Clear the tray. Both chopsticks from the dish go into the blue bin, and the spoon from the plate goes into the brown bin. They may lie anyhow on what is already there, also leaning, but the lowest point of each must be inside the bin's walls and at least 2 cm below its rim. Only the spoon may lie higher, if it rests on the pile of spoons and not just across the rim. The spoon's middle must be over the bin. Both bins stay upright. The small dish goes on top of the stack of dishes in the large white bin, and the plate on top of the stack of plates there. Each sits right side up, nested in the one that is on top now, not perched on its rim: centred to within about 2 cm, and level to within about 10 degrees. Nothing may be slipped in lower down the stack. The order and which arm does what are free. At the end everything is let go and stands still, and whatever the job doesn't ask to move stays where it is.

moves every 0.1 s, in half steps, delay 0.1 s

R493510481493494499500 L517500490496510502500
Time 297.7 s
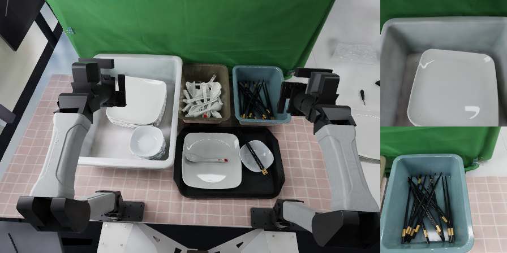C562 R586665357505566575600500493074 L433663363501566575600502497074

R487518462488490499500 L537500479495522504500
R473536422474478496486 L571500459489542509500
R460552393465468496486 L603500442486562513500
R449574369455460494485 L627500431485576516500
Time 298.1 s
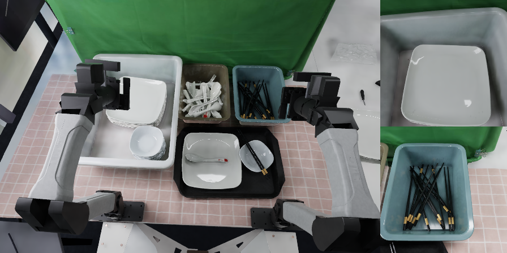C562 R584667350502571570600499498060 L439663358507570571599504486074

R445586360451456494494 L635502425483584516500
R448588363451456494485 L636512422482588519495
R452582372454458495495 L635522425482588519495
R465568399463466495491 L634548428479586521490
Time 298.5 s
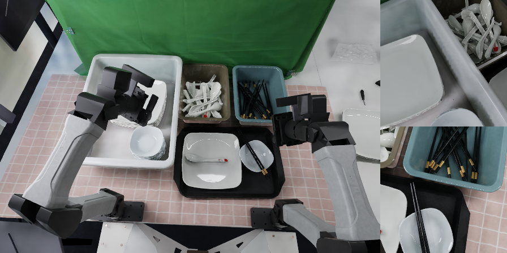C562 R576676327492586550598498521040 L461662345530577556582508444069

R473556422470474496500 L630566427477584522494
R485540452479486498500 L623580428476582520484
R493530470484492499500 L619586428478578519492
R497524479488496499500 L605592432480572518483
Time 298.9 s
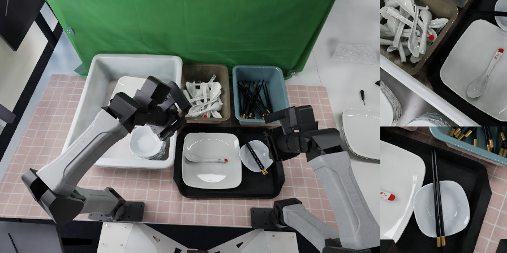C562 R572681317487591539594499533034 L483670334543585530549507413049

R498524481488496499500 L594596437482566517494
R498524481488498499500 L568586451484550514489
R500524480488498499500 L545576459486538513500
R500520485491498500500 L518558472490524511500
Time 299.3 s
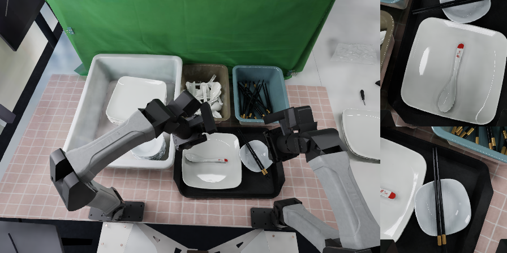C562 R572682316488592537594499534034 L498680326545589511519502402032

R498512492 L503546479490516511500
R498506496 L496540482492510510500
L495540485492506510500
L495538485492506510500
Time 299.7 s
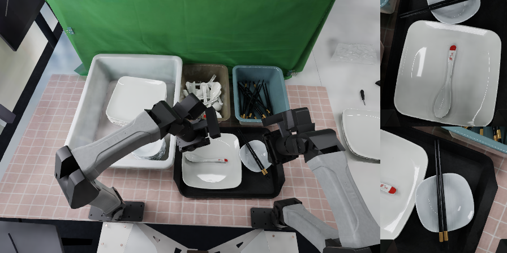C562 R571684315487593534594500534034 L501682325545589508513502401032

L493538485492506510500
L494532487493504508500
L496520491495502504500
L498508495
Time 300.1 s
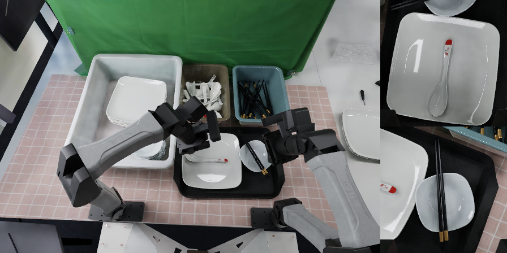C562 R571684315487593534594500534034 L500686323542591504512499401032

hold
hold
hold
hold
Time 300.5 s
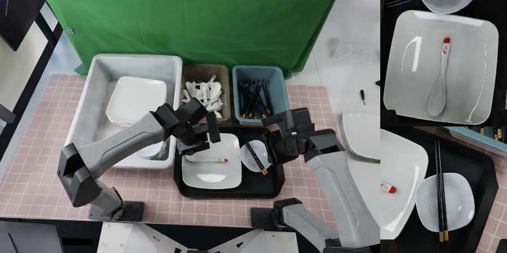C562 R571684315487593534594500534034 L500687323541591503511499401032

R497516508 L512516503500504500500
R492534517500498500500 L522534505501508497500
R485566533500494500500 L542572505498516496500
R481590544497492499500 L553602504497522497500
R479608545495492498500 L560620501495524498500
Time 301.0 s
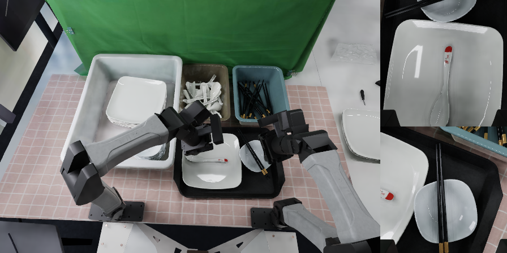C562 R570691319486592536593500537034 L506694325545589503506500400032

R478612543493492499500 L558624498495524498500
R483598534495494498500 L550602495495518498500
R486584526495496498500 L541584492496512500500
R490562518 L530560493
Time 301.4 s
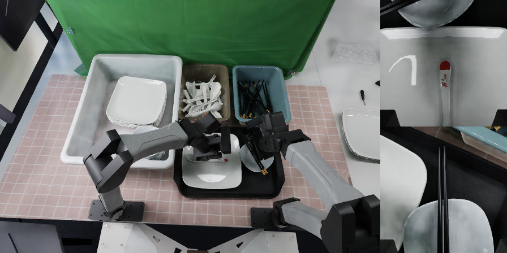C562 R566709327485593534591500540034 L516713326548588497495499400032

R493548514 L523548494
R497530508 L511530495
R500516504 L503516497
R501506502 L497508499
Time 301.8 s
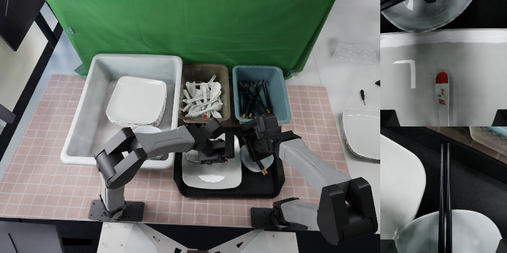C562 R565716329485593533591500542034 L520720325548588495492499400032

R500504504 L499508498
R500504504 L499508498
R500504504 L497508499
L497508499
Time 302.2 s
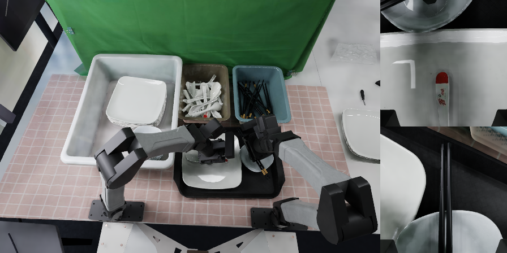C562 R565717329485593533591500542034 L520720325548588495492499400032

L499508498
L499508498
L497508499
L497508499
R500498500500502500465 L499508498499498503468
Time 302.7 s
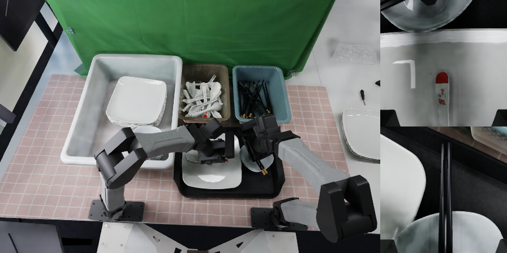C562 R564717329485593532591500542034 L520720325548588495492499400032

R500498500500502500465 L499508498499498503468
R500498500501502502479 L497508497499496503483
R500498500501502502490 L497508499499496503493
R500500500500502500490 L497508499499498503493
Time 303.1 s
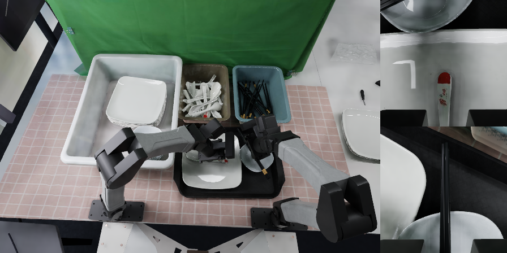C562 R564717329485593532591500542010 L520720325548588495492499400007

R500498500500502500490 L497508499499498503493
R509490485 L497486499
R515482471 L497466499
R518446463 L500422513499482503493
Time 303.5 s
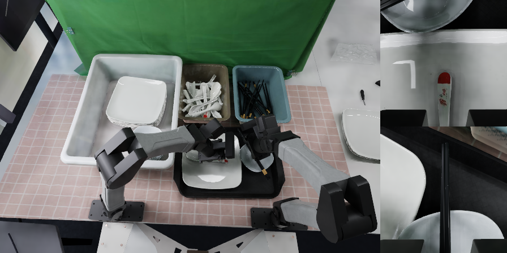C562 R565717328485594531591501541010 L519720325548588495492498400007

R519412469 L507378530502468499493
R512384497510498502490 L523350560508448490493
R502362532518498505490 L530338581515432484493
R497378541520496504490 L520360572513434485493
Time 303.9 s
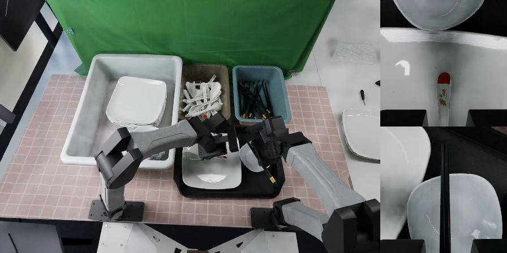C562 R568706319487596526592502540010 L519710326541591497507494400007

R499406531515496504490 L508380567514440487493
R502444519510496502490 L500414548511460491493
R500464515508498503490 L499432536509474491493
R501476513507498501490 L499444527508486490493
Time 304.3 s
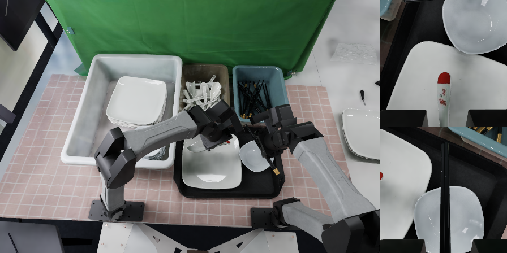C562 R567695322486594530592501540010 L521699332541591510530497405007

R501478511507498501490 L500448524508490490493
R501476513507496501490 L500450524508492490493
R501478513507496501491 L500450524508494490493
R501480511507498501491 L501452522508496490493
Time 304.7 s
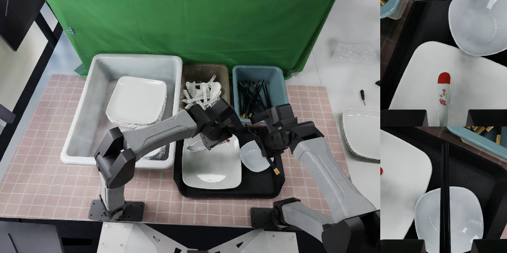C562 R567694323486594530591501540010 L521698333541590512534497406007

R501488506 L501460513507498492493
R499494503 L502472504506500495493
R500496500 L502486499
hold
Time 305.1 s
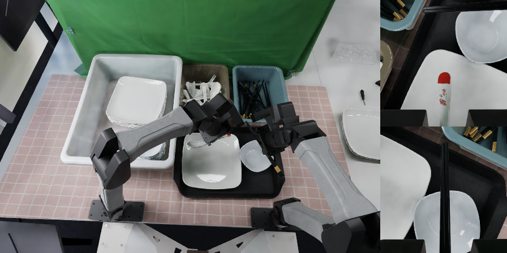C562 R567692324486594532591500541010 L521693335544588516536499407007

L501506497
L501506497
L501506497
L501504497
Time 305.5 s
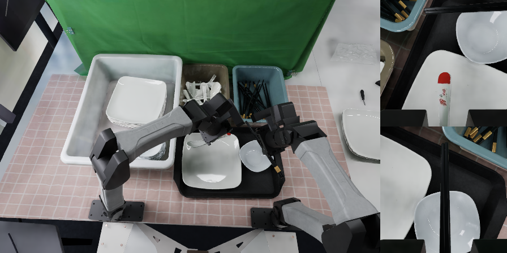C562 R567692324485593533591500541010 L521692335544588517536500407007

L499504498
L500504500
L500504500
L500504500
L500504500
L500504500
L500504500
L500504500
L500504500
L500504500
R503500521 L496502520499492498493
R506500541 L492502539499486498493
R511500581 L485500577503472497493
R513504611498500501491 L482496614504458494493
R517504637498500501491 L475500641506446493493
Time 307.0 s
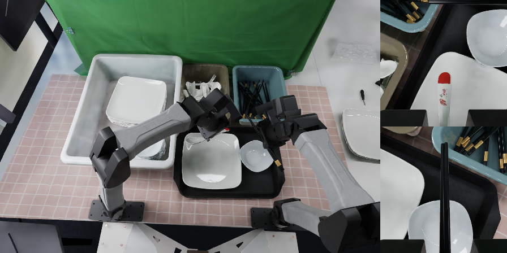C562 R569691332486593533592500539010 L519691342544587521542500409007

R517504648498500501491 L473502653506440493493
R518506655 L471502657505438491493
R518508655500500500491 L472500656505438491493
R519510652 L472508651505440491493
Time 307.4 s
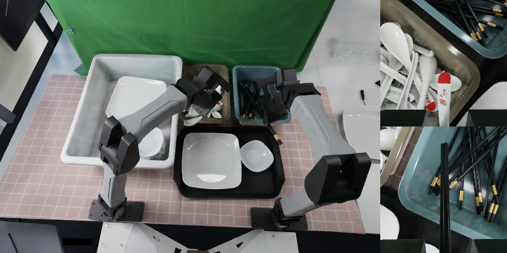C562 R572689357486593534593500537010 L515690366539584537567502426007

R520512649496502500491 L470518646505440491493
R519522647 L476550615500454496493
R518532646497502499491 L481576588498464496493
R513566611 L492584554497480499493
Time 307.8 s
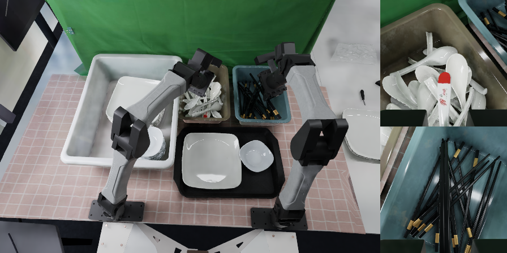C562 R576689383487593534594500535010 L511692389531580551585501447007

R509596577 L500576533496488500493
R505614535 L497556512494494501493
R502620514494500501491 L494544505494494501493
R499616489487500501491 L492540502494496501519
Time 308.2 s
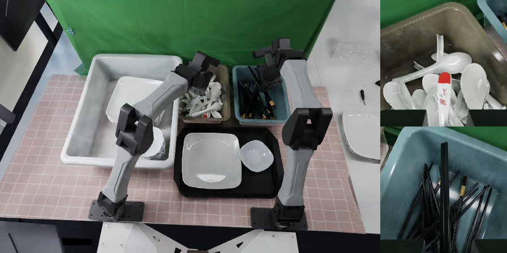C562 R577698397487591539594499535010 L511698394529579554587501451007

R498608477485500500491 L491540500493496503519
R499572483489500501491 L488540497491496504518
R500548485489500501491 L488538499493496503500
R498536486491498500523 L490536498493496503500
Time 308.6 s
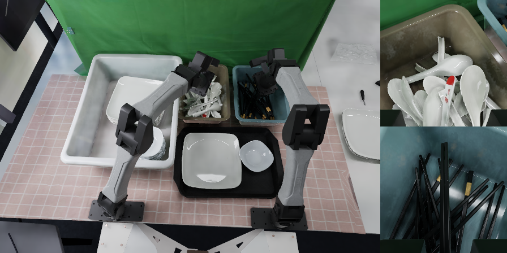C562 R578709397487592536594500535010 L511698395529579554588501452027

R499534487491498500523 L493532499493498503500
R499534487491500500520 L497518499
R499534487491500500500 L499504498
R499532487491500500500 L502494499
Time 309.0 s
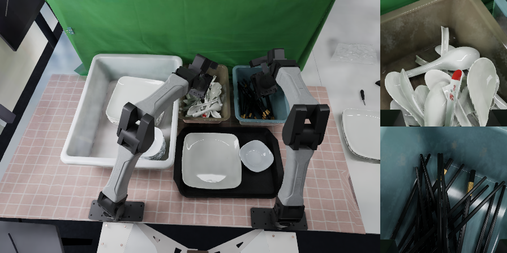C562 R578710397487592536594500535033 L510704395527581551588501453027

R500528491494500501500 L502492499
R499522494 L502492499
R498516496 L502492499
R499508498 L503492501
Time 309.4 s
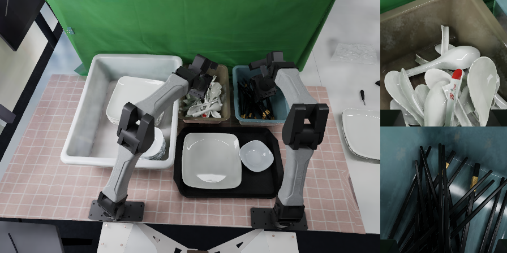C562 R577713395487593533594501535033 L510704394527582551588501453027

L503492501
L503492501
L503492501
L503492501
L503492501
L503492501
L503492501
L503492501
L501492502
L503494501
L503494501
L503494501
L501494502
L501494502
L501494502
L501494502
L501494502
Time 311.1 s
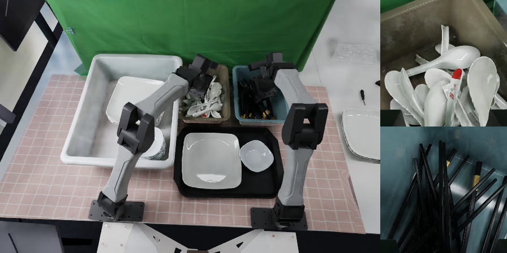C562 R577714395487593533594501535033 L510704394527582551588501453027

hold
hold
hold
hold
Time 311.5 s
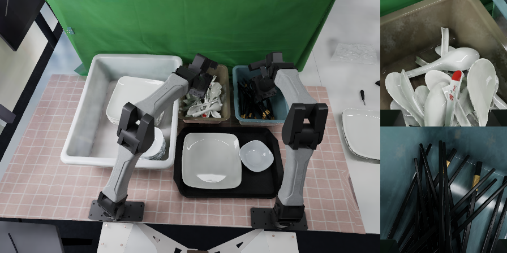C562 R577714395487593533594501535033 L510703395527581552588501453027

hold
R499480498 L497482493
R500460496 L493462485
R499420489 L489422476
R499378498508498498500 L488380470505500496500
R495354480518488492500 L477344460510502493500
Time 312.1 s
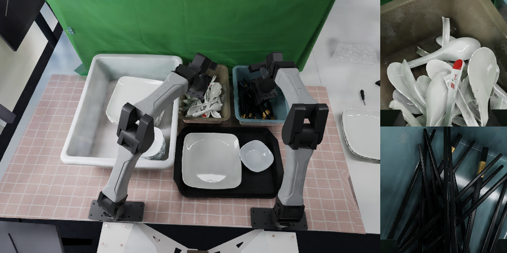C562 R577711390487596526594504535033 L507701391524585547588501453027

R491352456526478486500 L468326453515502489500
R488388407530462473500 L436358437513506490500
R482428374530450464500 L407398431510510493500
R480468355525442458500 L376454422502514499500
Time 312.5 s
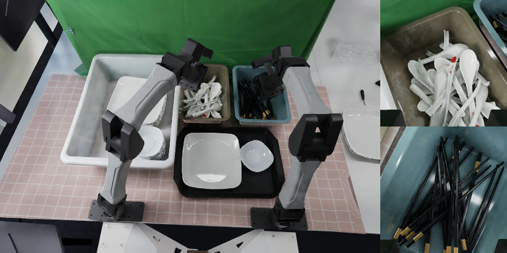C562 R577695381488593535589494545033 L500676382528581552588500452027

R484488354523442454500 L365494426497518503500
R492494358524442452494 L366516423494522507500
R495490359526442451494 L371516420495526504500
R495486364528442452500 L377508420499528503505
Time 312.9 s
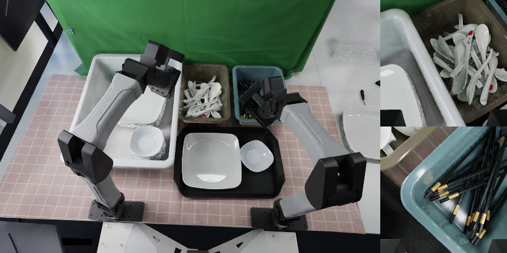C562 R572695355494590543568473568026 L477670370530581551586499449027

R496488367529444454500 L377504418499528503505
R498490371529446454500 L377506413499530503505
R498494371529448454500 L378510417499530503500
R500494381528454456500 L381512418498532501500
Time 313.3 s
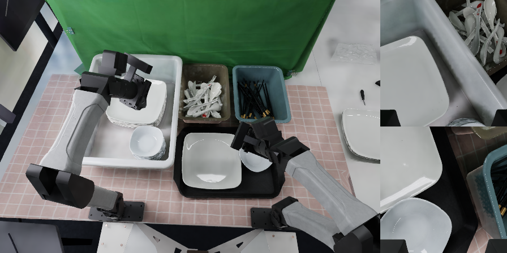C562 R568696329495585552533452581025 L453667357534581548583499444032

R504494395528462461500 L385512421500534500500
R509488428528478474496 L393512430503536501500
R510486454528492485500 L404510440504536500500
R508484483523506498500 L431510459507534501500
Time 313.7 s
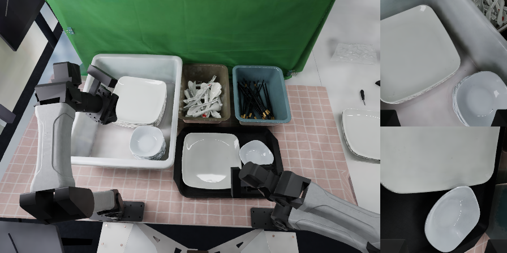C562 R566698310496582557494443582022 L431666342538582542579495439032

R508486498517512503500 L449504479512530501500
R509486505513512505500 L473500499512526501500
R506490504509508505500 L488502508509520500500
R505492502506506504500 L497506512506514499500
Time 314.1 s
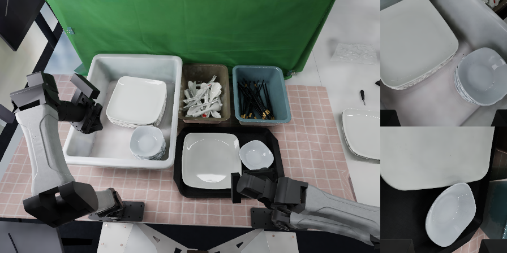C562 R567697309498578562495438578020 L423665337542581541573496432032

R504492500505504502500 L500508509502508499500
R503494501 L499510507
R501494502 L498510505
R501496502 L498510505
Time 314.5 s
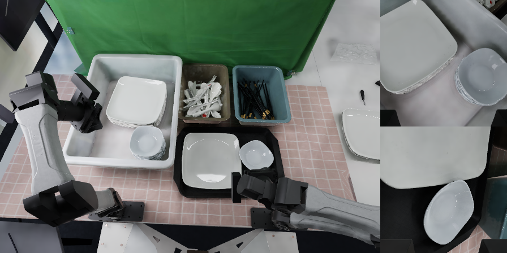C562 R568696309499577564496436577020 L423665337544580541570498429032

L499508503
L500504500
L500504500
hold
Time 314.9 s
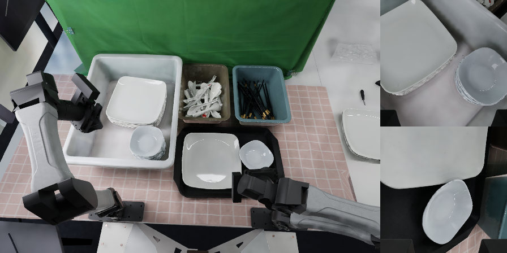C562 R568696309499576565497435576020 L423666338544580540570498428032

hold
hold
hold
hold
L499504498
L499504498
L501504497
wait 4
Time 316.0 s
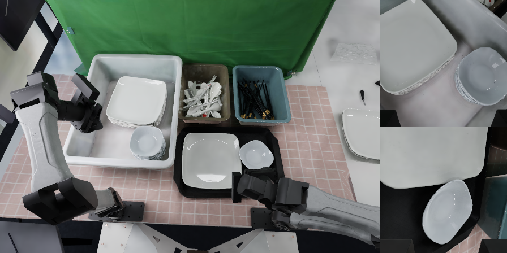C562 R568696309499576565497435576020 L423666338544580540570497428032

R498518501
R496536502
R498570505
R505596506
R509592516497500493500
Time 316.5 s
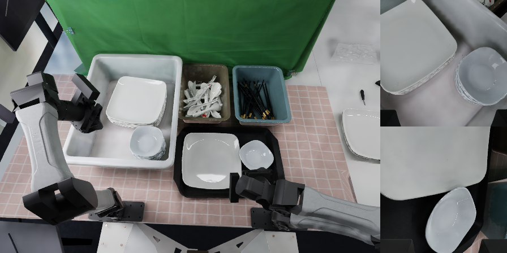C562 R565702310496575566499434575020 L423666338544580540570497428032

R513578523496498491500
R511558524495496489500
R513548518492494488500
R510534508492492488500
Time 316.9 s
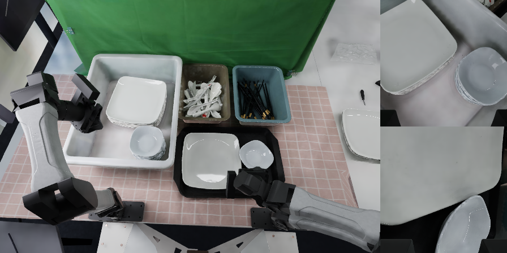C562 R565713315496574567502433574020 L423666338544580540570497428032

R508526498493494490500
R508520494494494492480
R506516495496498495480
R506514495497498497492
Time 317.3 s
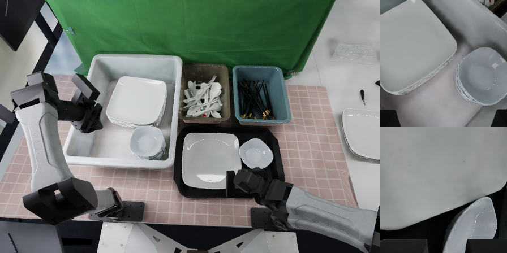C562 R566715316497575566498434575005 L423666338544580540570497428032

R506514495
R505512496
R505510496
R505492496
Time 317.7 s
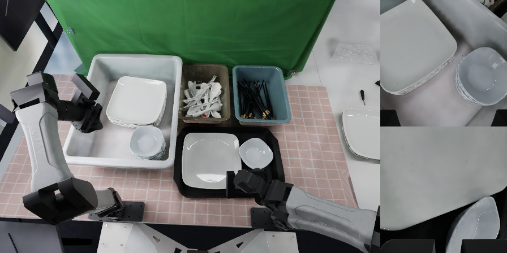C562 R566715316497575566497434575002 L423666338544580540570497428032

R503474497
R496440500500498500498
R476402511505496506498
R456376524515492513498
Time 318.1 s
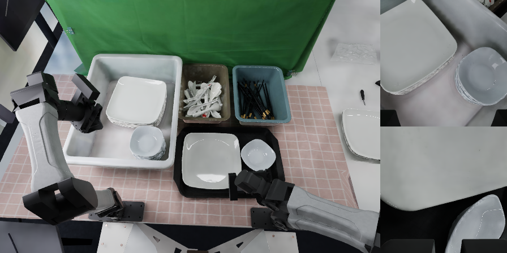C562 R569713314502578562492438578002 L423666338544580540570497428032

R449366532520490515499
R458388528518490511499
R467406524518492510499
R479434516513494505499
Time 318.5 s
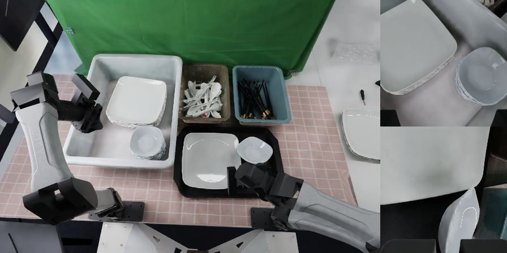C562 R564699316496576565492435575001 L423666338544580540570497428032

R486450513512498503499
R488458512511498504499
R488460512511500506499
R490460511511500506499
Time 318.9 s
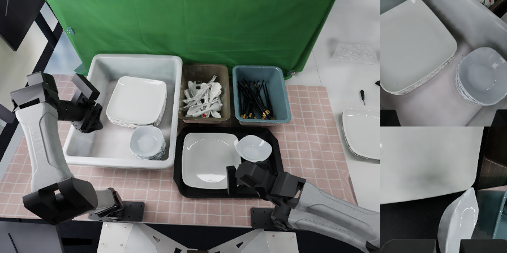C562 R563697317495575566490434575001 L423666338544580540570497428032

R490460511511500506499
R492466510511502504499
R497478508508502503499
R502490504
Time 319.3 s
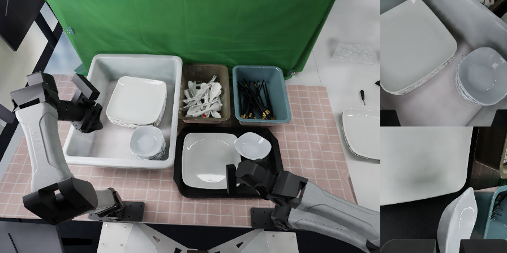C562 R562693318493573568492431572001 L423666338544580540570497428032

R501496502
hold
hold
hold
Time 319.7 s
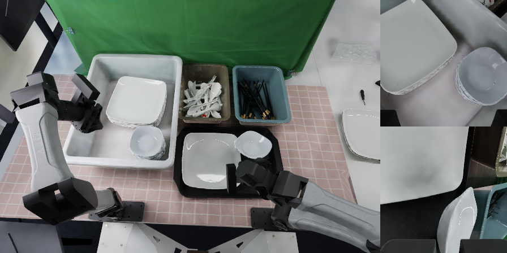C562 R562692318494572569492430571001 L423666338544580540570497428032

R481490502501494502499
R462480504501490502499
R425462508503480501499
R400450513505474502499
R378442516505468502499
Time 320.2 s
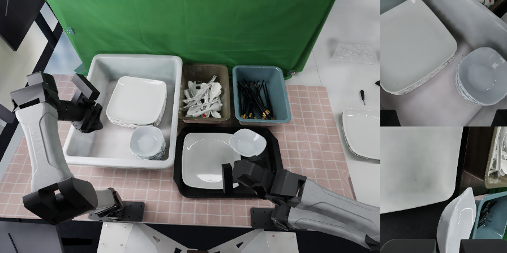C562 R554687319487571570488429570001 L423666338544580540570497428032

R369438516507464501499
R358438517507460501499
R355446514506458499499
R350460514504456498499
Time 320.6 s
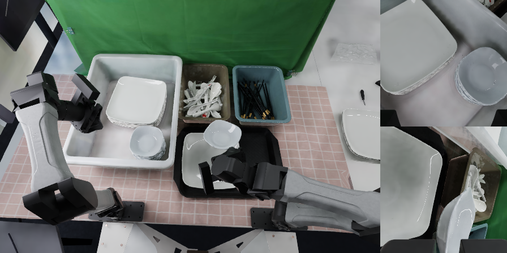C562 R531675323473566570479425563001 L423666338544580540570497428032

R347468513503456497499
R343480513503454497499
R338486511503454497499
R337500509505454496499
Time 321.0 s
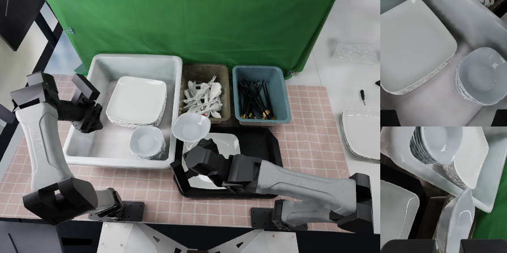C562 R506668326458562566469422554001 L423666338544580540570497428032

R336508507505454496499
R352532504502460495499
R367548504499468494499
R402558501498476495499
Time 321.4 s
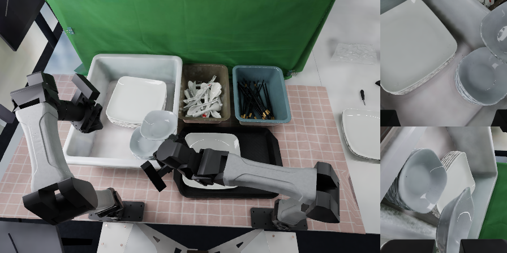C562 R481668329446559559461420545001 L423666338544580540570497428032

R427556498498484495499
R458538495498488496499
R473520495497492499499
R482510495498494501499
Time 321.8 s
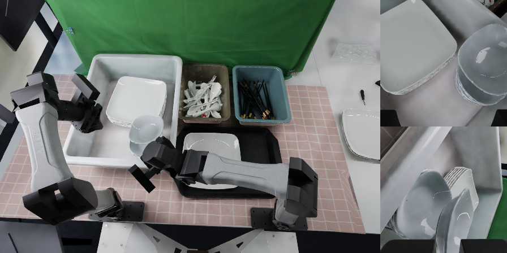C562 R472675330444561556456421542001 L423666338544580540570497428032

R485508496498494501499
R487512495497494499499
R487512495497494499499
R487512495497494499499
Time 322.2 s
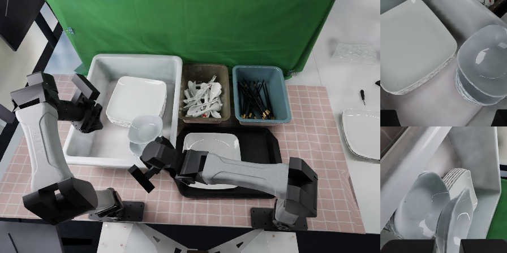C562 R471675330443561556456420542001 L423666338544580540570497428032

R491510495
R495506498
hold
hold
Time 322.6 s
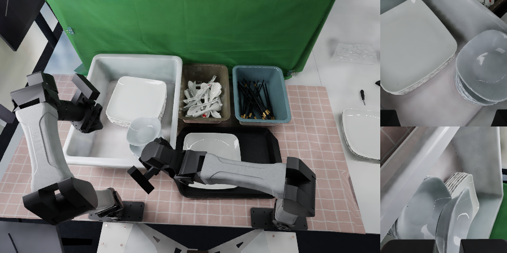C562 R470676329442561554455421542001 L423666338544580540570497428032

hold
hold
R502514495
R501528488
R505548487
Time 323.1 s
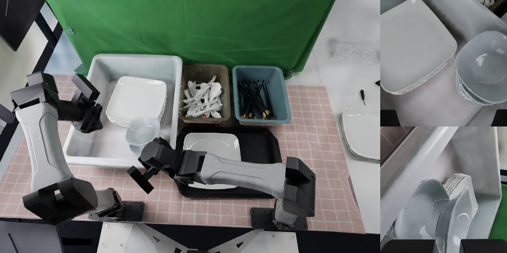C562 R469675329441560554456420541001 L423666338544580540570497428032

R514572487497502493499
R523582492497504488499
R522578496497506488499
R522560496498506490499
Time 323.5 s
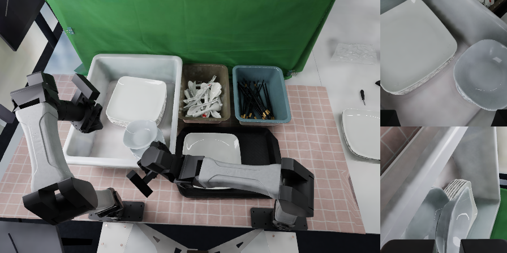C562 R467680328439558553457419540001 L423666338544580540570497428032

R523542498498506492499
R524532500498506492514
R524528500498506492513
R524528500498506492511
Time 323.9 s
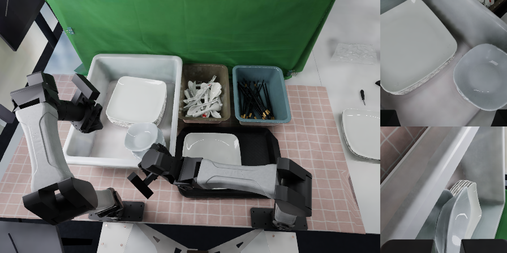C562 R467683327439559553456419540010 L423666338544580540570497428032

R522528499497506493500
R519526498498504495500
R514518498
R510510498
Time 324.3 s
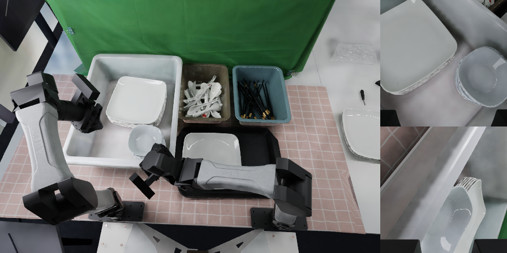C562 R469686327442561554455421541014 L423666338544580540570497428032

hold
R500494500
R500494500
R500494500
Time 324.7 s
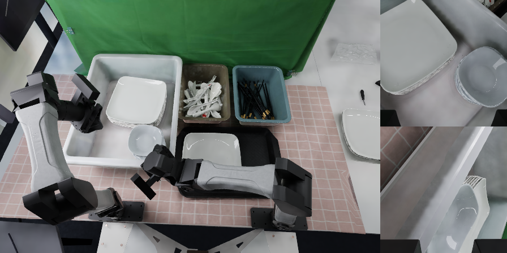C562 R470687327443562554455421542014 L423666338544580540570497428032

R500494500
R500494500
R500494500
R500494500
R500496500
R500496500
R500496500
R500494500
R500494500
R500494500
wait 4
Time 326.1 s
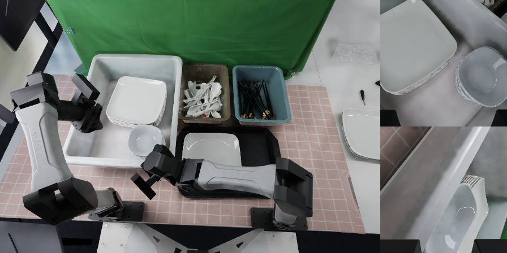C562 R470687327442561554455421541014 L423666338544580540570497428032

R509490491
R518480483
R533460467
R544444456
R566438461485514511500
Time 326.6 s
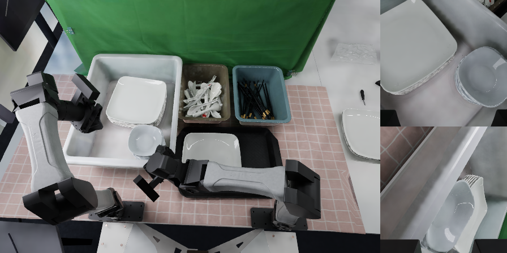C562 R473682324442562553454421541014 L423666338544580540570497428032

R585438470471528522500
R590470494453542532500
R584500510441550540500
R582530520431554541500
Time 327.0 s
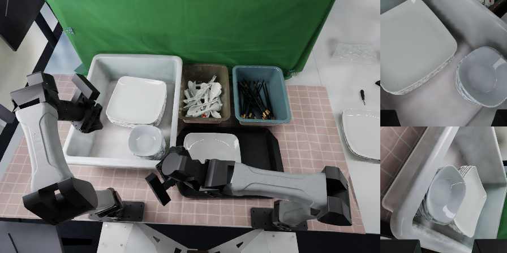C562 R487671319441562551468424556014 L423666338544580540570497428032

R581546518426554540500
R575544510425552543500
R573538506424550546500
R572536502424548546500
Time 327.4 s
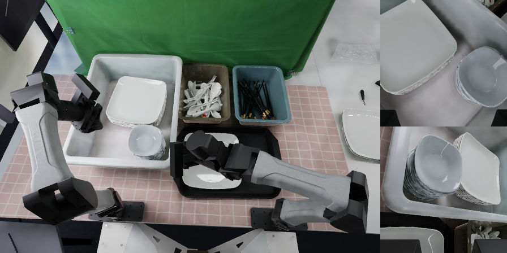C562 R502674325442566548504444583014 L423666338544580540570497428032

R569536497422548547500
R564538491422546545500
R562540487420544546500
R561540483420542546500
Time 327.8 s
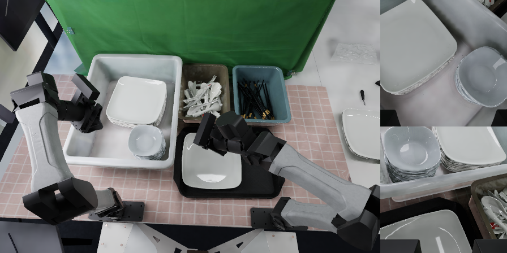C562 R517678328440568542540480590014 L423666338544580540570497428032

R559540480421542547500
R555538475419540548500
R553536471420540550500
R552534470420540550506
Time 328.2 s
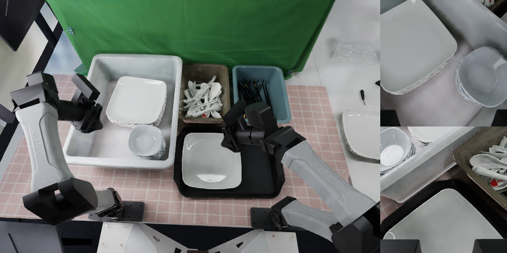C562 R530685329435568534563523574014 L423666338544580540570497428032

R552532470422538551506
R551530472424538550506
R553532476424538550500
R552536478422538551500
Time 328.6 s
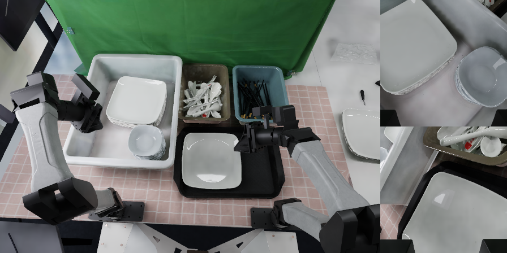C562 R542690326428563527568561540020 L423666338544580540570497428032

R555534481425540552500
R551548487439534545500
R549564493453528537500
R533566496474514525500
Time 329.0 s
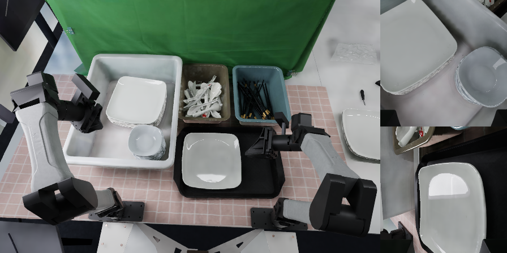C562 R553698323420555523556583495020 L423666338544580540570497428032

R520560495487504515500
R508536498499498507500
R504518500
R503510501
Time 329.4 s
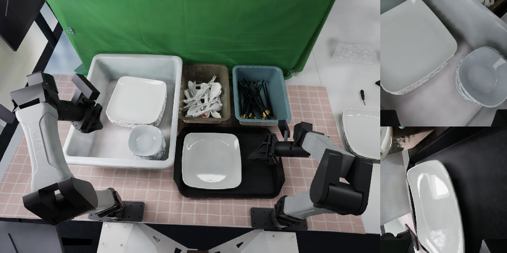C562 R556706323417552522550586486020 L423666338544580540570497428032

R503508503
R503508503
R503510501
R503508501
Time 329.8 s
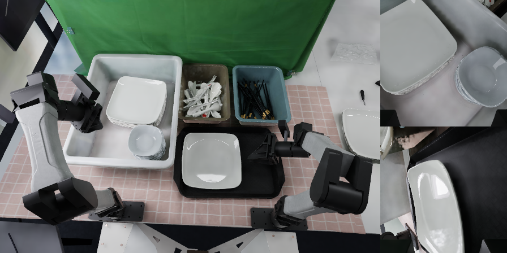C562 R556706323417551522549586487020 L423666338544580540570497428032

R503504501
hold
hold
hold
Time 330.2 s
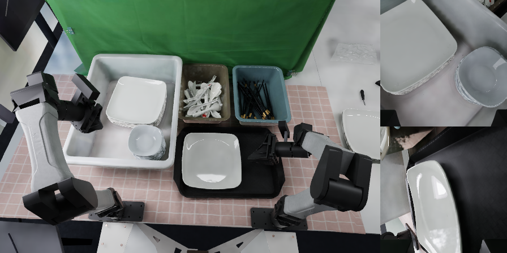C562 R557707323416550522549586486020 L423666338544580540570497428032

hold
R495512502499500503500
R488524503500500504500
R481534498499500507500
R476536491493500510500
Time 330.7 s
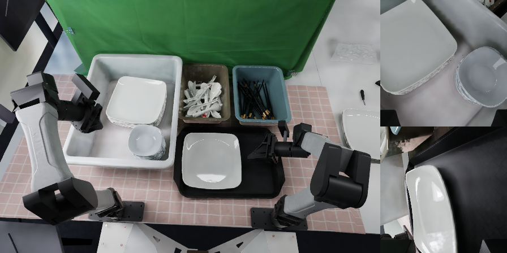C562 R557710324416549524548587490020 L423666338544580540570497428032

R471530489492498510500
R467524491492496510500
R465514492492494510500
R466508493491492509500
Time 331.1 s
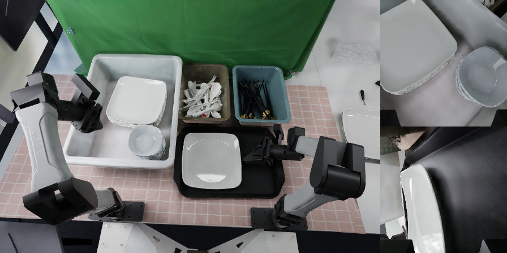C562 R554716324414546523545589491020 L423666338544580540570497428032

R468504493493490508500
R471504494494490505500
R472504497495490504500
R472502502495490504500
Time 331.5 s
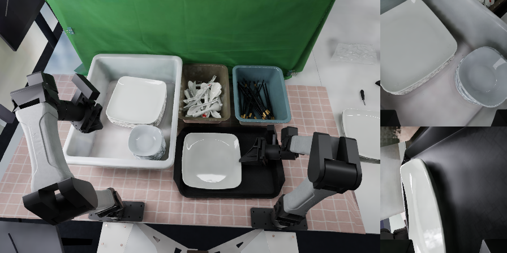C562 R549717323412544518543590492020 L423666338544580540570497428032

R473502504495490504500
R472500506498490505500
R475498512500492504500
R477498513500492504500
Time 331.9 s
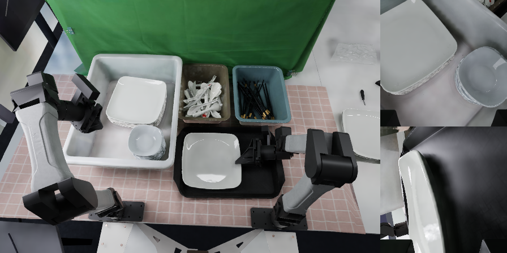C562 R546719322410542512541591493020 L423666338544580540570497428032

R483498512
R490498511
R493498510501498497480
R493498510501498497480
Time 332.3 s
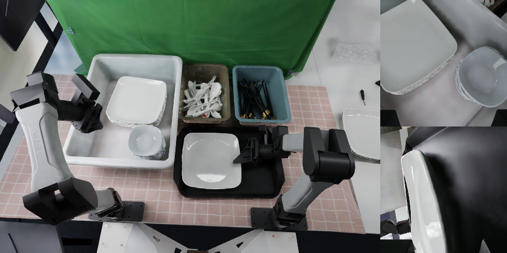C562 R544719323409540510539592494014 L423666338544580540570497428032

R493496510501498497492
R493490508
R493490508
R494492507
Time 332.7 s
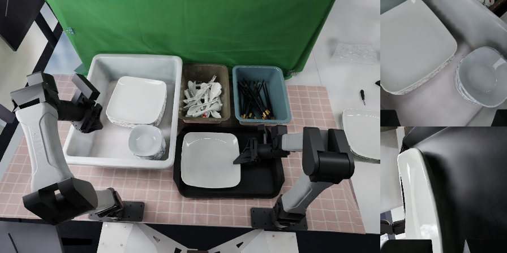C562 R544720323410542509542591495004 L423666338544580540570497428032

R496492506
R498492505
R500494504
R499494503
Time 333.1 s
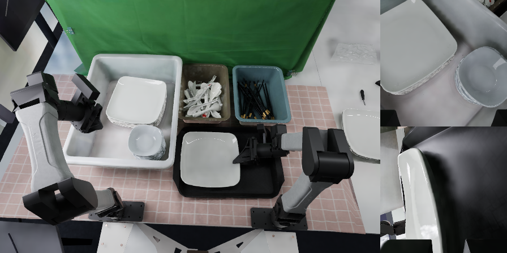C562 R543719324410542509542591494004 L423666338544580540570497428032

R499496503
R498496501
R500496500
R500496500
R500496500
R498496501
R500496500
hold
R500496500
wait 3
R504482500501500506496
R508468498501500511496
R513446499507500519496
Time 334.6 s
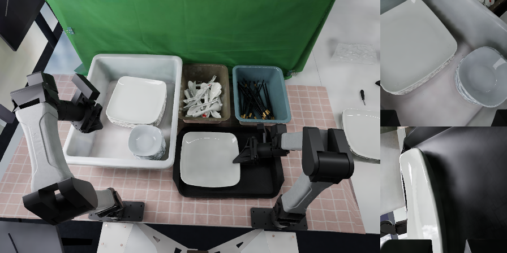C562 R543718323409541508540591492004 L423666338544580540570497428032

R520432504513500523496
R520418511518502525495 L513498499496494491500
R520410515524502524494 L527498496493486484500
R515402519525506517495 L556494492482472466505
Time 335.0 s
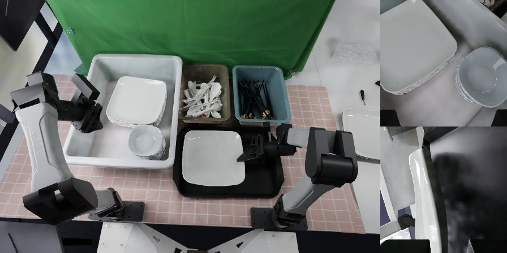C562 R546706322405531507530594487006 L423666338544580540571496429032

R512398525525510511494 L583492488476460452505
R503394530518518505494 L605490485468450435500
R495390533507524506495 L617488482462442427500
R476392533492538506495 L624486478457438421500
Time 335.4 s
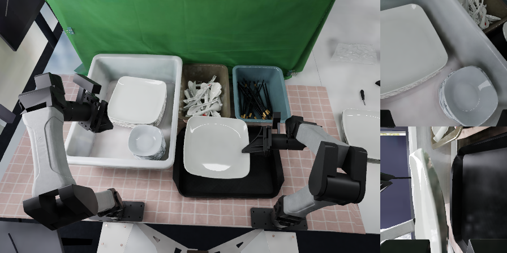C562 R547690326405526517527596503006 L433666337552574543580477444036

R458398528473548512494 L629484474454436418500
R437422516450560521494 L629482469449436413500
R421450521440570523494 L628480468444436411500
R416472537442584522494 L626482467441436410500
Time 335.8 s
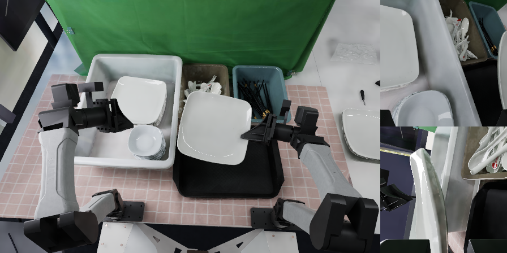C562 R541674331409520535527595516006 L451665336561559552578445471036

R419484555446594522494 L621484467436436408500
R442500571454596519494 L608490471432438414500
R466514588466598511494 L595496481433438421500
R489518591478590506494 L567502493439446438500
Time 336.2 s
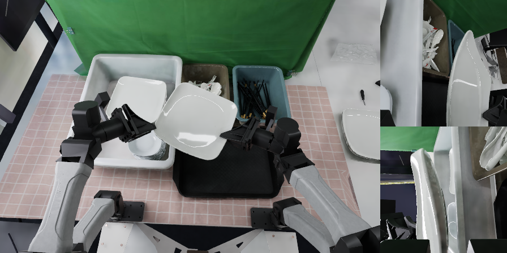C562 R523668330418522553521598493006 L472661331569541559553415497036

R504512582490578502494 L542506505447450452500
R522508571496562502494 L515508518463462471500
R527510558497546499494 L502510519475474483500
R526510547499536498494 L496510515485484491500
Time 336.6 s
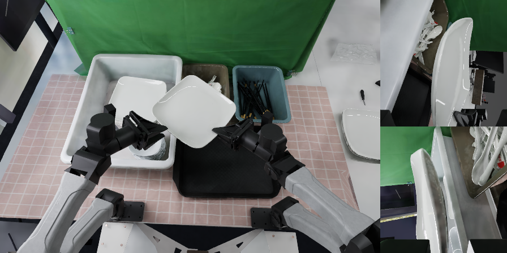C562 R519669336433525570517597482006 L480660329567538564531408523036

R521508537500528500494 L500512509489492496500
R517508532500522500494 L502512504492496497500
R517508527500520500494 L503510503495498498500
R515510524499518498494 L503510501
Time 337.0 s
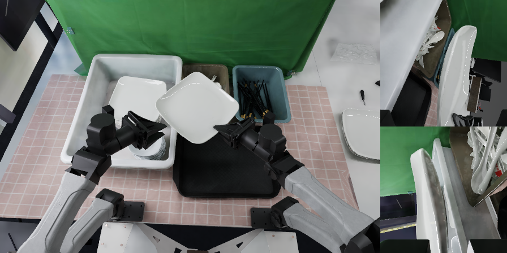C562 R520669338437525574516597480006 L479661331564539566527408528036

R513508518501514497494 L503506501
R510508513501510497494 L503504501
R508506507499506498494
R503504503
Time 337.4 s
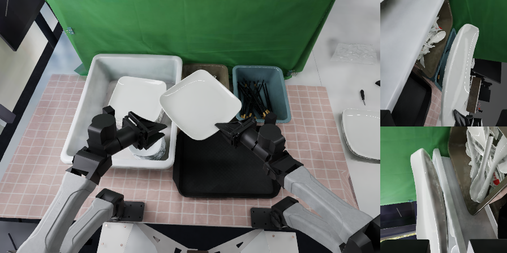C562 R522670341442526577515597479006 L479661330564539566526408529036

hold
hold
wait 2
L509506511501500502500
L521512521503500503500
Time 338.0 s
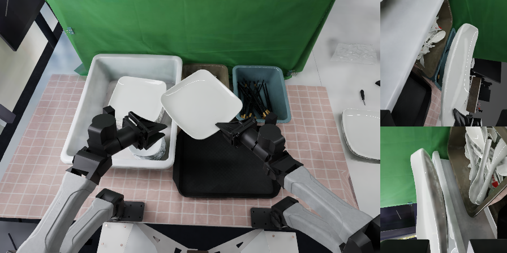C562 R522670341443526578515597479006 L480661331565539566526408528036

L532520536504500505500
L536532545503498507500
L534532546502496505500
L531534543500496504500
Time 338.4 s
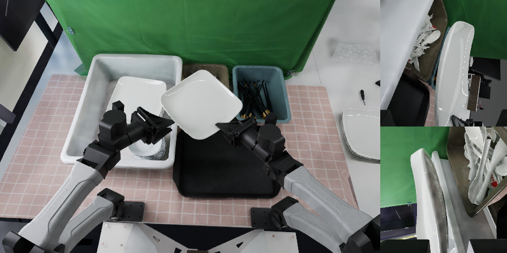C562 R522670341443526578515597479006 L486664336566537566529407524036

L526524537
L525520535
L522520529
L521516528
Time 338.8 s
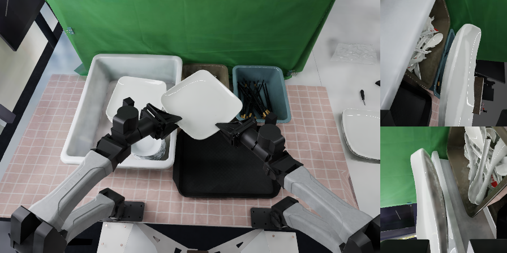C562 R522670341443526578515597479006 L491668342565538566530408524036

L512506517
L504500509
L501492506500498500463
L500492504500498500463
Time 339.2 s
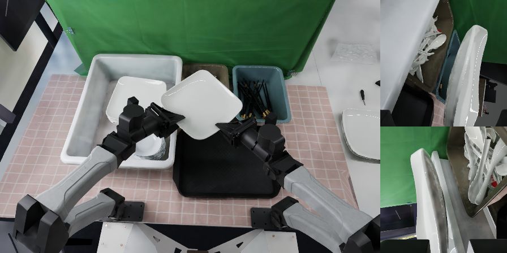C562 R522670341443526578515597479006 L493671345564539566530408525029

L502490504502500499478
L502488505502500499495
L502488504502500499495
L502488504501500497495
L502486504
L502486504
L502486504
L502486504
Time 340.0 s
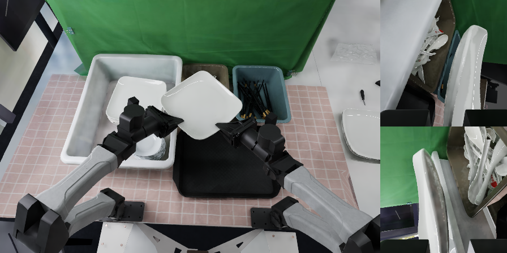C562 R522671341443526578515597479006 L493672345563540566531409526005

L502486504
L501486502
L499488503
L499488503
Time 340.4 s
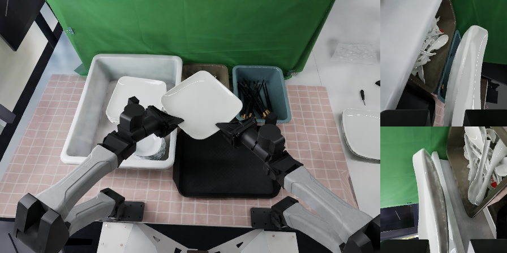C562 R522670341443526578515597479006 L493671345563541566531409526005

L501488502
L501490502
L500492500
L502492499
L502492499
L500492500
L500492500
L502494499
L502494499
L502494499
L502494499
L500494500
L500496500
L502496499
L502496499
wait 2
R499500498502500499534
R500500500502500499534
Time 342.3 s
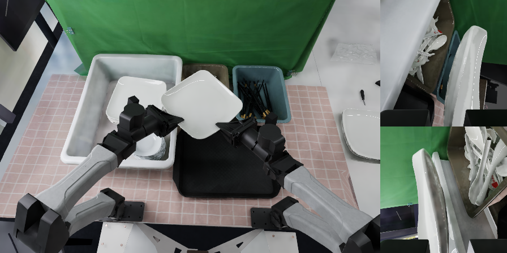C562 R522670341443526578515597479009 L493671345563540566531408526005

R500500500502500499528
R501502502502502499507 L499506498502500504494
R503502503 L497508499502500505494
R503504503 L497508499502500505494
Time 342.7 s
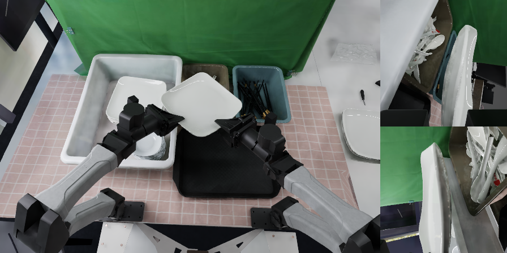C562 R522670341442525578514597480041 L494669345564539566528408527006

R503506503 L496508500504500505494
R503506503 L497508499504500505494
R503506503 L497508499505500498494
R503506503 L497508499506500489494
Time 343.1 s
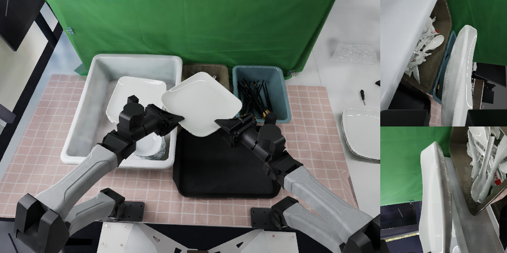C562 R522669341442525578514597480041 L494669346564538567529408525006

R513506490 L496514495502500486494
R520504477 L496534486492502488494
R535504456 L480540494488494492494
R544512442 L467536504487488495494
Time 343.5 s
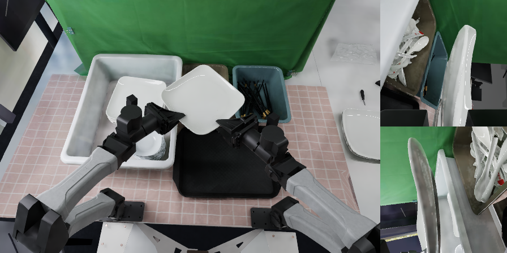C562 R523667339442523578513597482041 L494666347566528569522404517007

R547504439 L440530519488476497494
R548490443 L423528529488468497494
R536484455 L402530541486456498494
R522476466 L390536548485448500494
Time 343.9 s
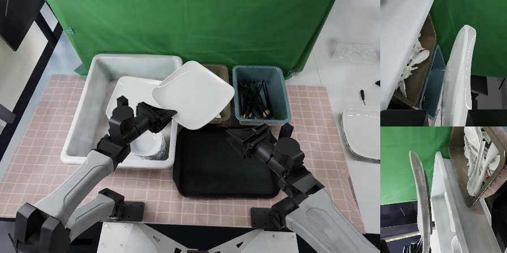C562 R531665329444525579515597480041 L486665350559527576518404520007

R510478482 L379540553483444501494
R503480492 L374542556483442501494
R501486497 L377546552484446499494
R499490498 L384548549488452497494
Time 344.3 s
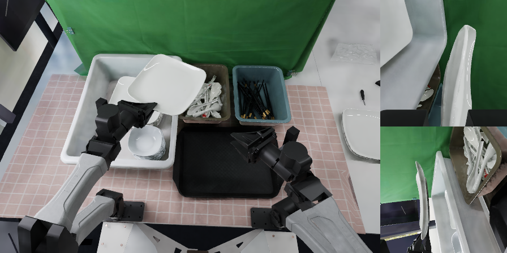C562 R533664326444525579515597480041 L467666359535530589512405527007

R499490498 L391560541488460497494
R502490499 L400578537486468498494
R500492500 L413598527481476498494
R500496500 L427606518481484498494
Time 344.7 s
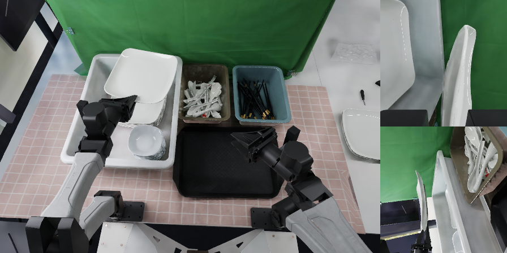C562 R533663325443524579514597480041 L449667367514528595506404528007

L451596507483492497494
L468584502485498496494
L487566495486502498494
L498556490488504497494
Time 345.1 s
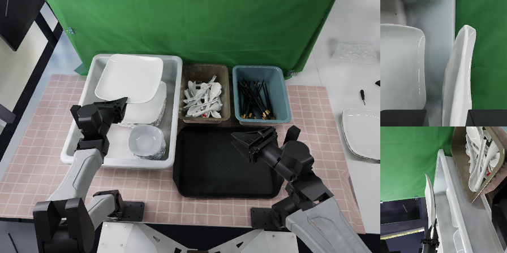C562 R533662325442524578514597480041 L439675371506530595503405530007

L504548489488504497494
L504548489488504497494
L499548489488502497494
L499548489488502497494
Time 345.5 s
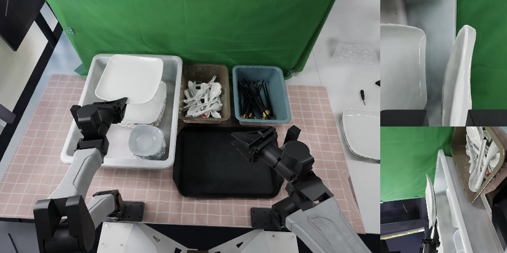C562 R533662325442524578514597480041 L439676371508531595503405530007

L500544491488502499494
L500526496493502499494
L501510497
hold
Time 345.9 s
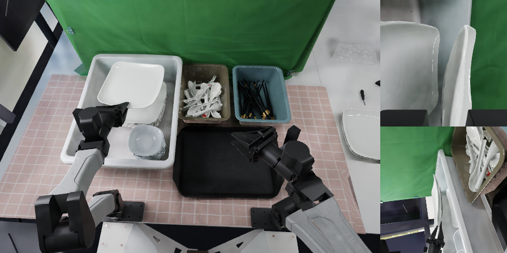C562 R533662325442524578514597480041 L439681369509535593502406535007

hold
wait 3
L498518501494498501494
L496538502487498501494
L495560502479498503494
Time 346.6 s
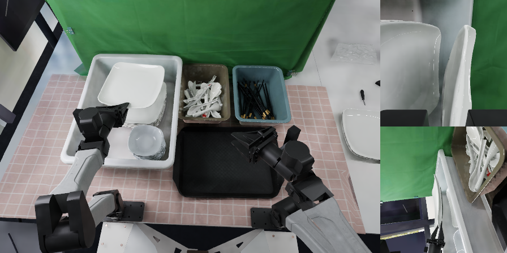C562 R533662325442524578514597480041 L439682369509536593502407536007

L494574501476498505494
L493570499478498504494
L495562498480498505494
L495552498484498503494
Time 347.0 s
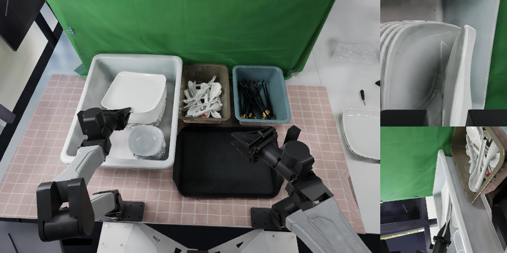C562 R533662325442524578514597480041 L439692369509546588503411546007

L495546498484498503494
L495544498486498502494
L495542498486498504494
L495532498488496503495
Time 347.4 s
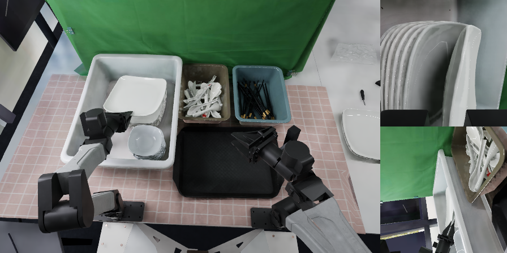C562 R533662325442524578514597480041 L439698369510552585504414552005

L496522500493496503495
L496516500495496502495
L496516500495496502495
L496514500495496502496
L496514500495496502496
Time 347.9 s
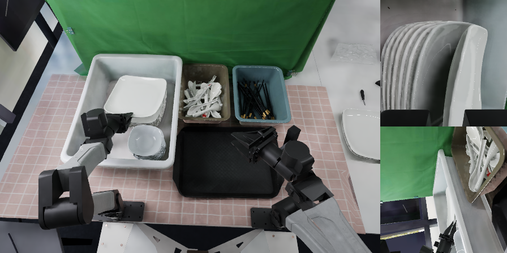C562 R533662325442524578514597480041 L439700369510553584504416553005

L496512500
L496508500
L496508500
L497506499
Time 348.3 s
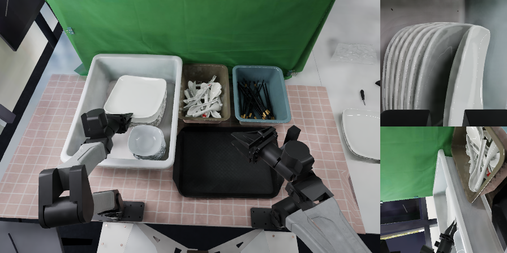C562 R533662325442524578514597480041 L439701369509554584504416554004

L499504498
hold
hold
hold
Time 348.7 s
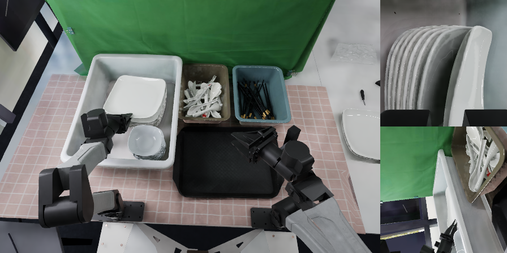C562 R533662325442524578514597480041 L438701369507555583504416555004

hold
L502500499499500498514
L502500499499500498510
L502498499501502497509
L504498500501502497495
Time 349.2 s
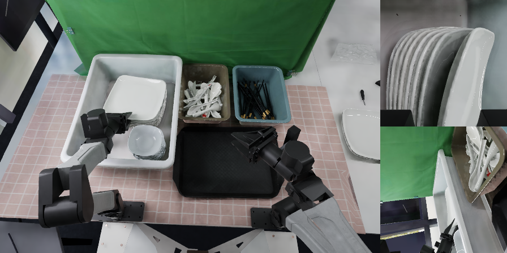C562 R533662325442524578514597480041 L438702369506556583504417555016

L504496500
L504496500
L504496500
L503498501
L502494490
L501490478
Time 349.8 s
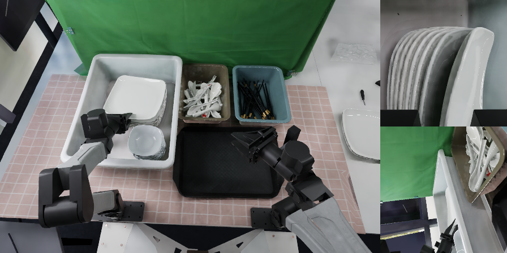C562 R533662325442524578514597480041 L438702369507556583504417556014

L498486468
L498484461
L494480459
L493480455
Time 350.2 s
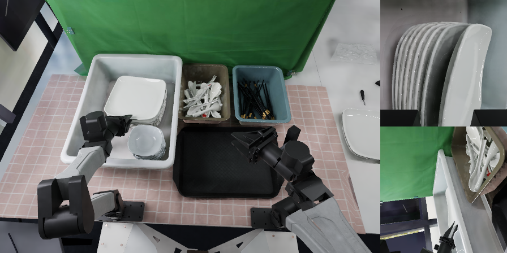C562 R533662325442524578514597481041 L439699365508555583503417555014

L492458453
L492440453
L488414455500502504508
L483382464503502507508
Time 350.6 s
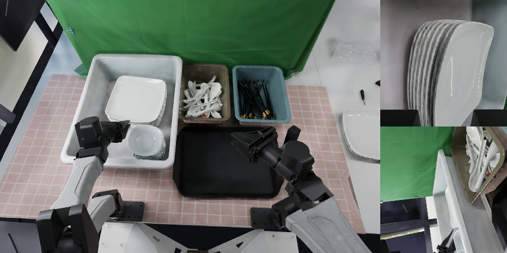C562 R533662325442524578514597481041 L438695355509559580500419559015

L480362470507502510517
L480362470505504511512
L484394474502504510512
L486420480502506510500
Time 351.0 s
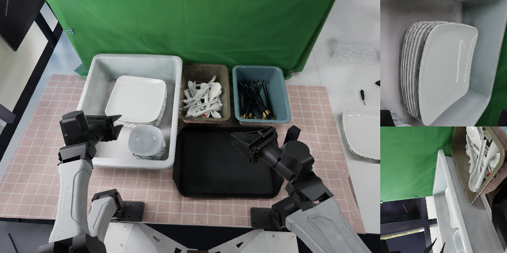C562 R533662325442524578514597481041 L436676349508562578500421562037

L492454486502504510500
L493474494504504509500
L494486496503504507500
L494488496501502506500
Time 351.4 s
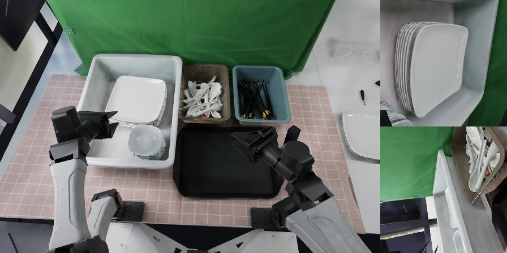C562 R533662325442524578514597481041 L435670347508561578501421562039

L494488496501502506500
L494488496502502508500
L494488501503502507500
L496494500
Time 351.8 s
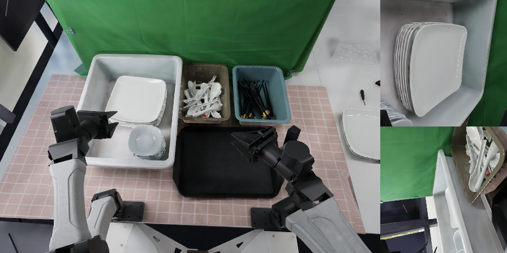C562 R533662325442524578514597481041 L435669347508561579503421561039

L496498500
hold
hold
hold
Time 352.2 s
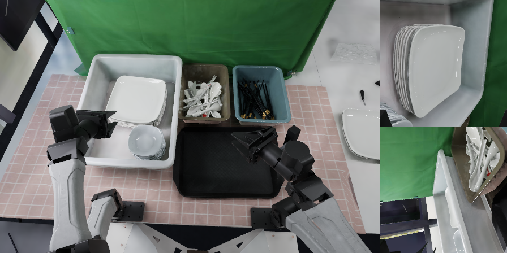C562 R533662325442524578514597481041 L435668347508561579505421561039

hold
hold
hold
hold
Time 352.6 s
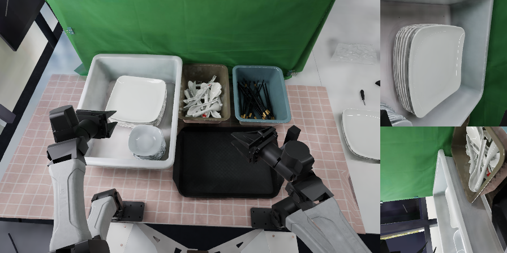C562 R533662325442524578514597481041 L435668347508561579505421561039

hold
hold
hold
hold
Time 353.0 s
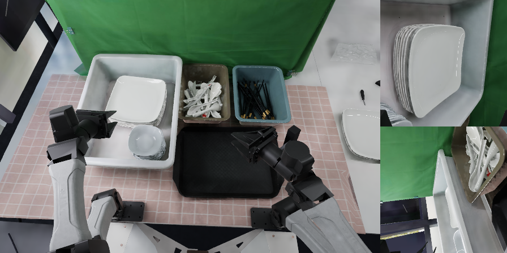C562 R533662325442524578514597481041 L435668347508561579505421561039

hold
hold
hold
hold
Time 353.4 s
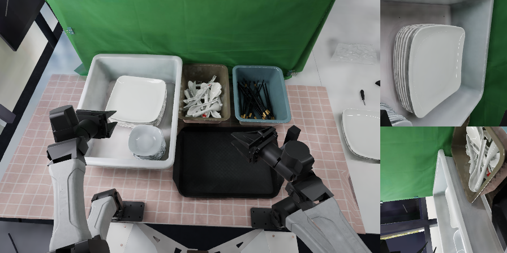C562 R533662325442524578514597481041 L435668347508561579505421561039

done
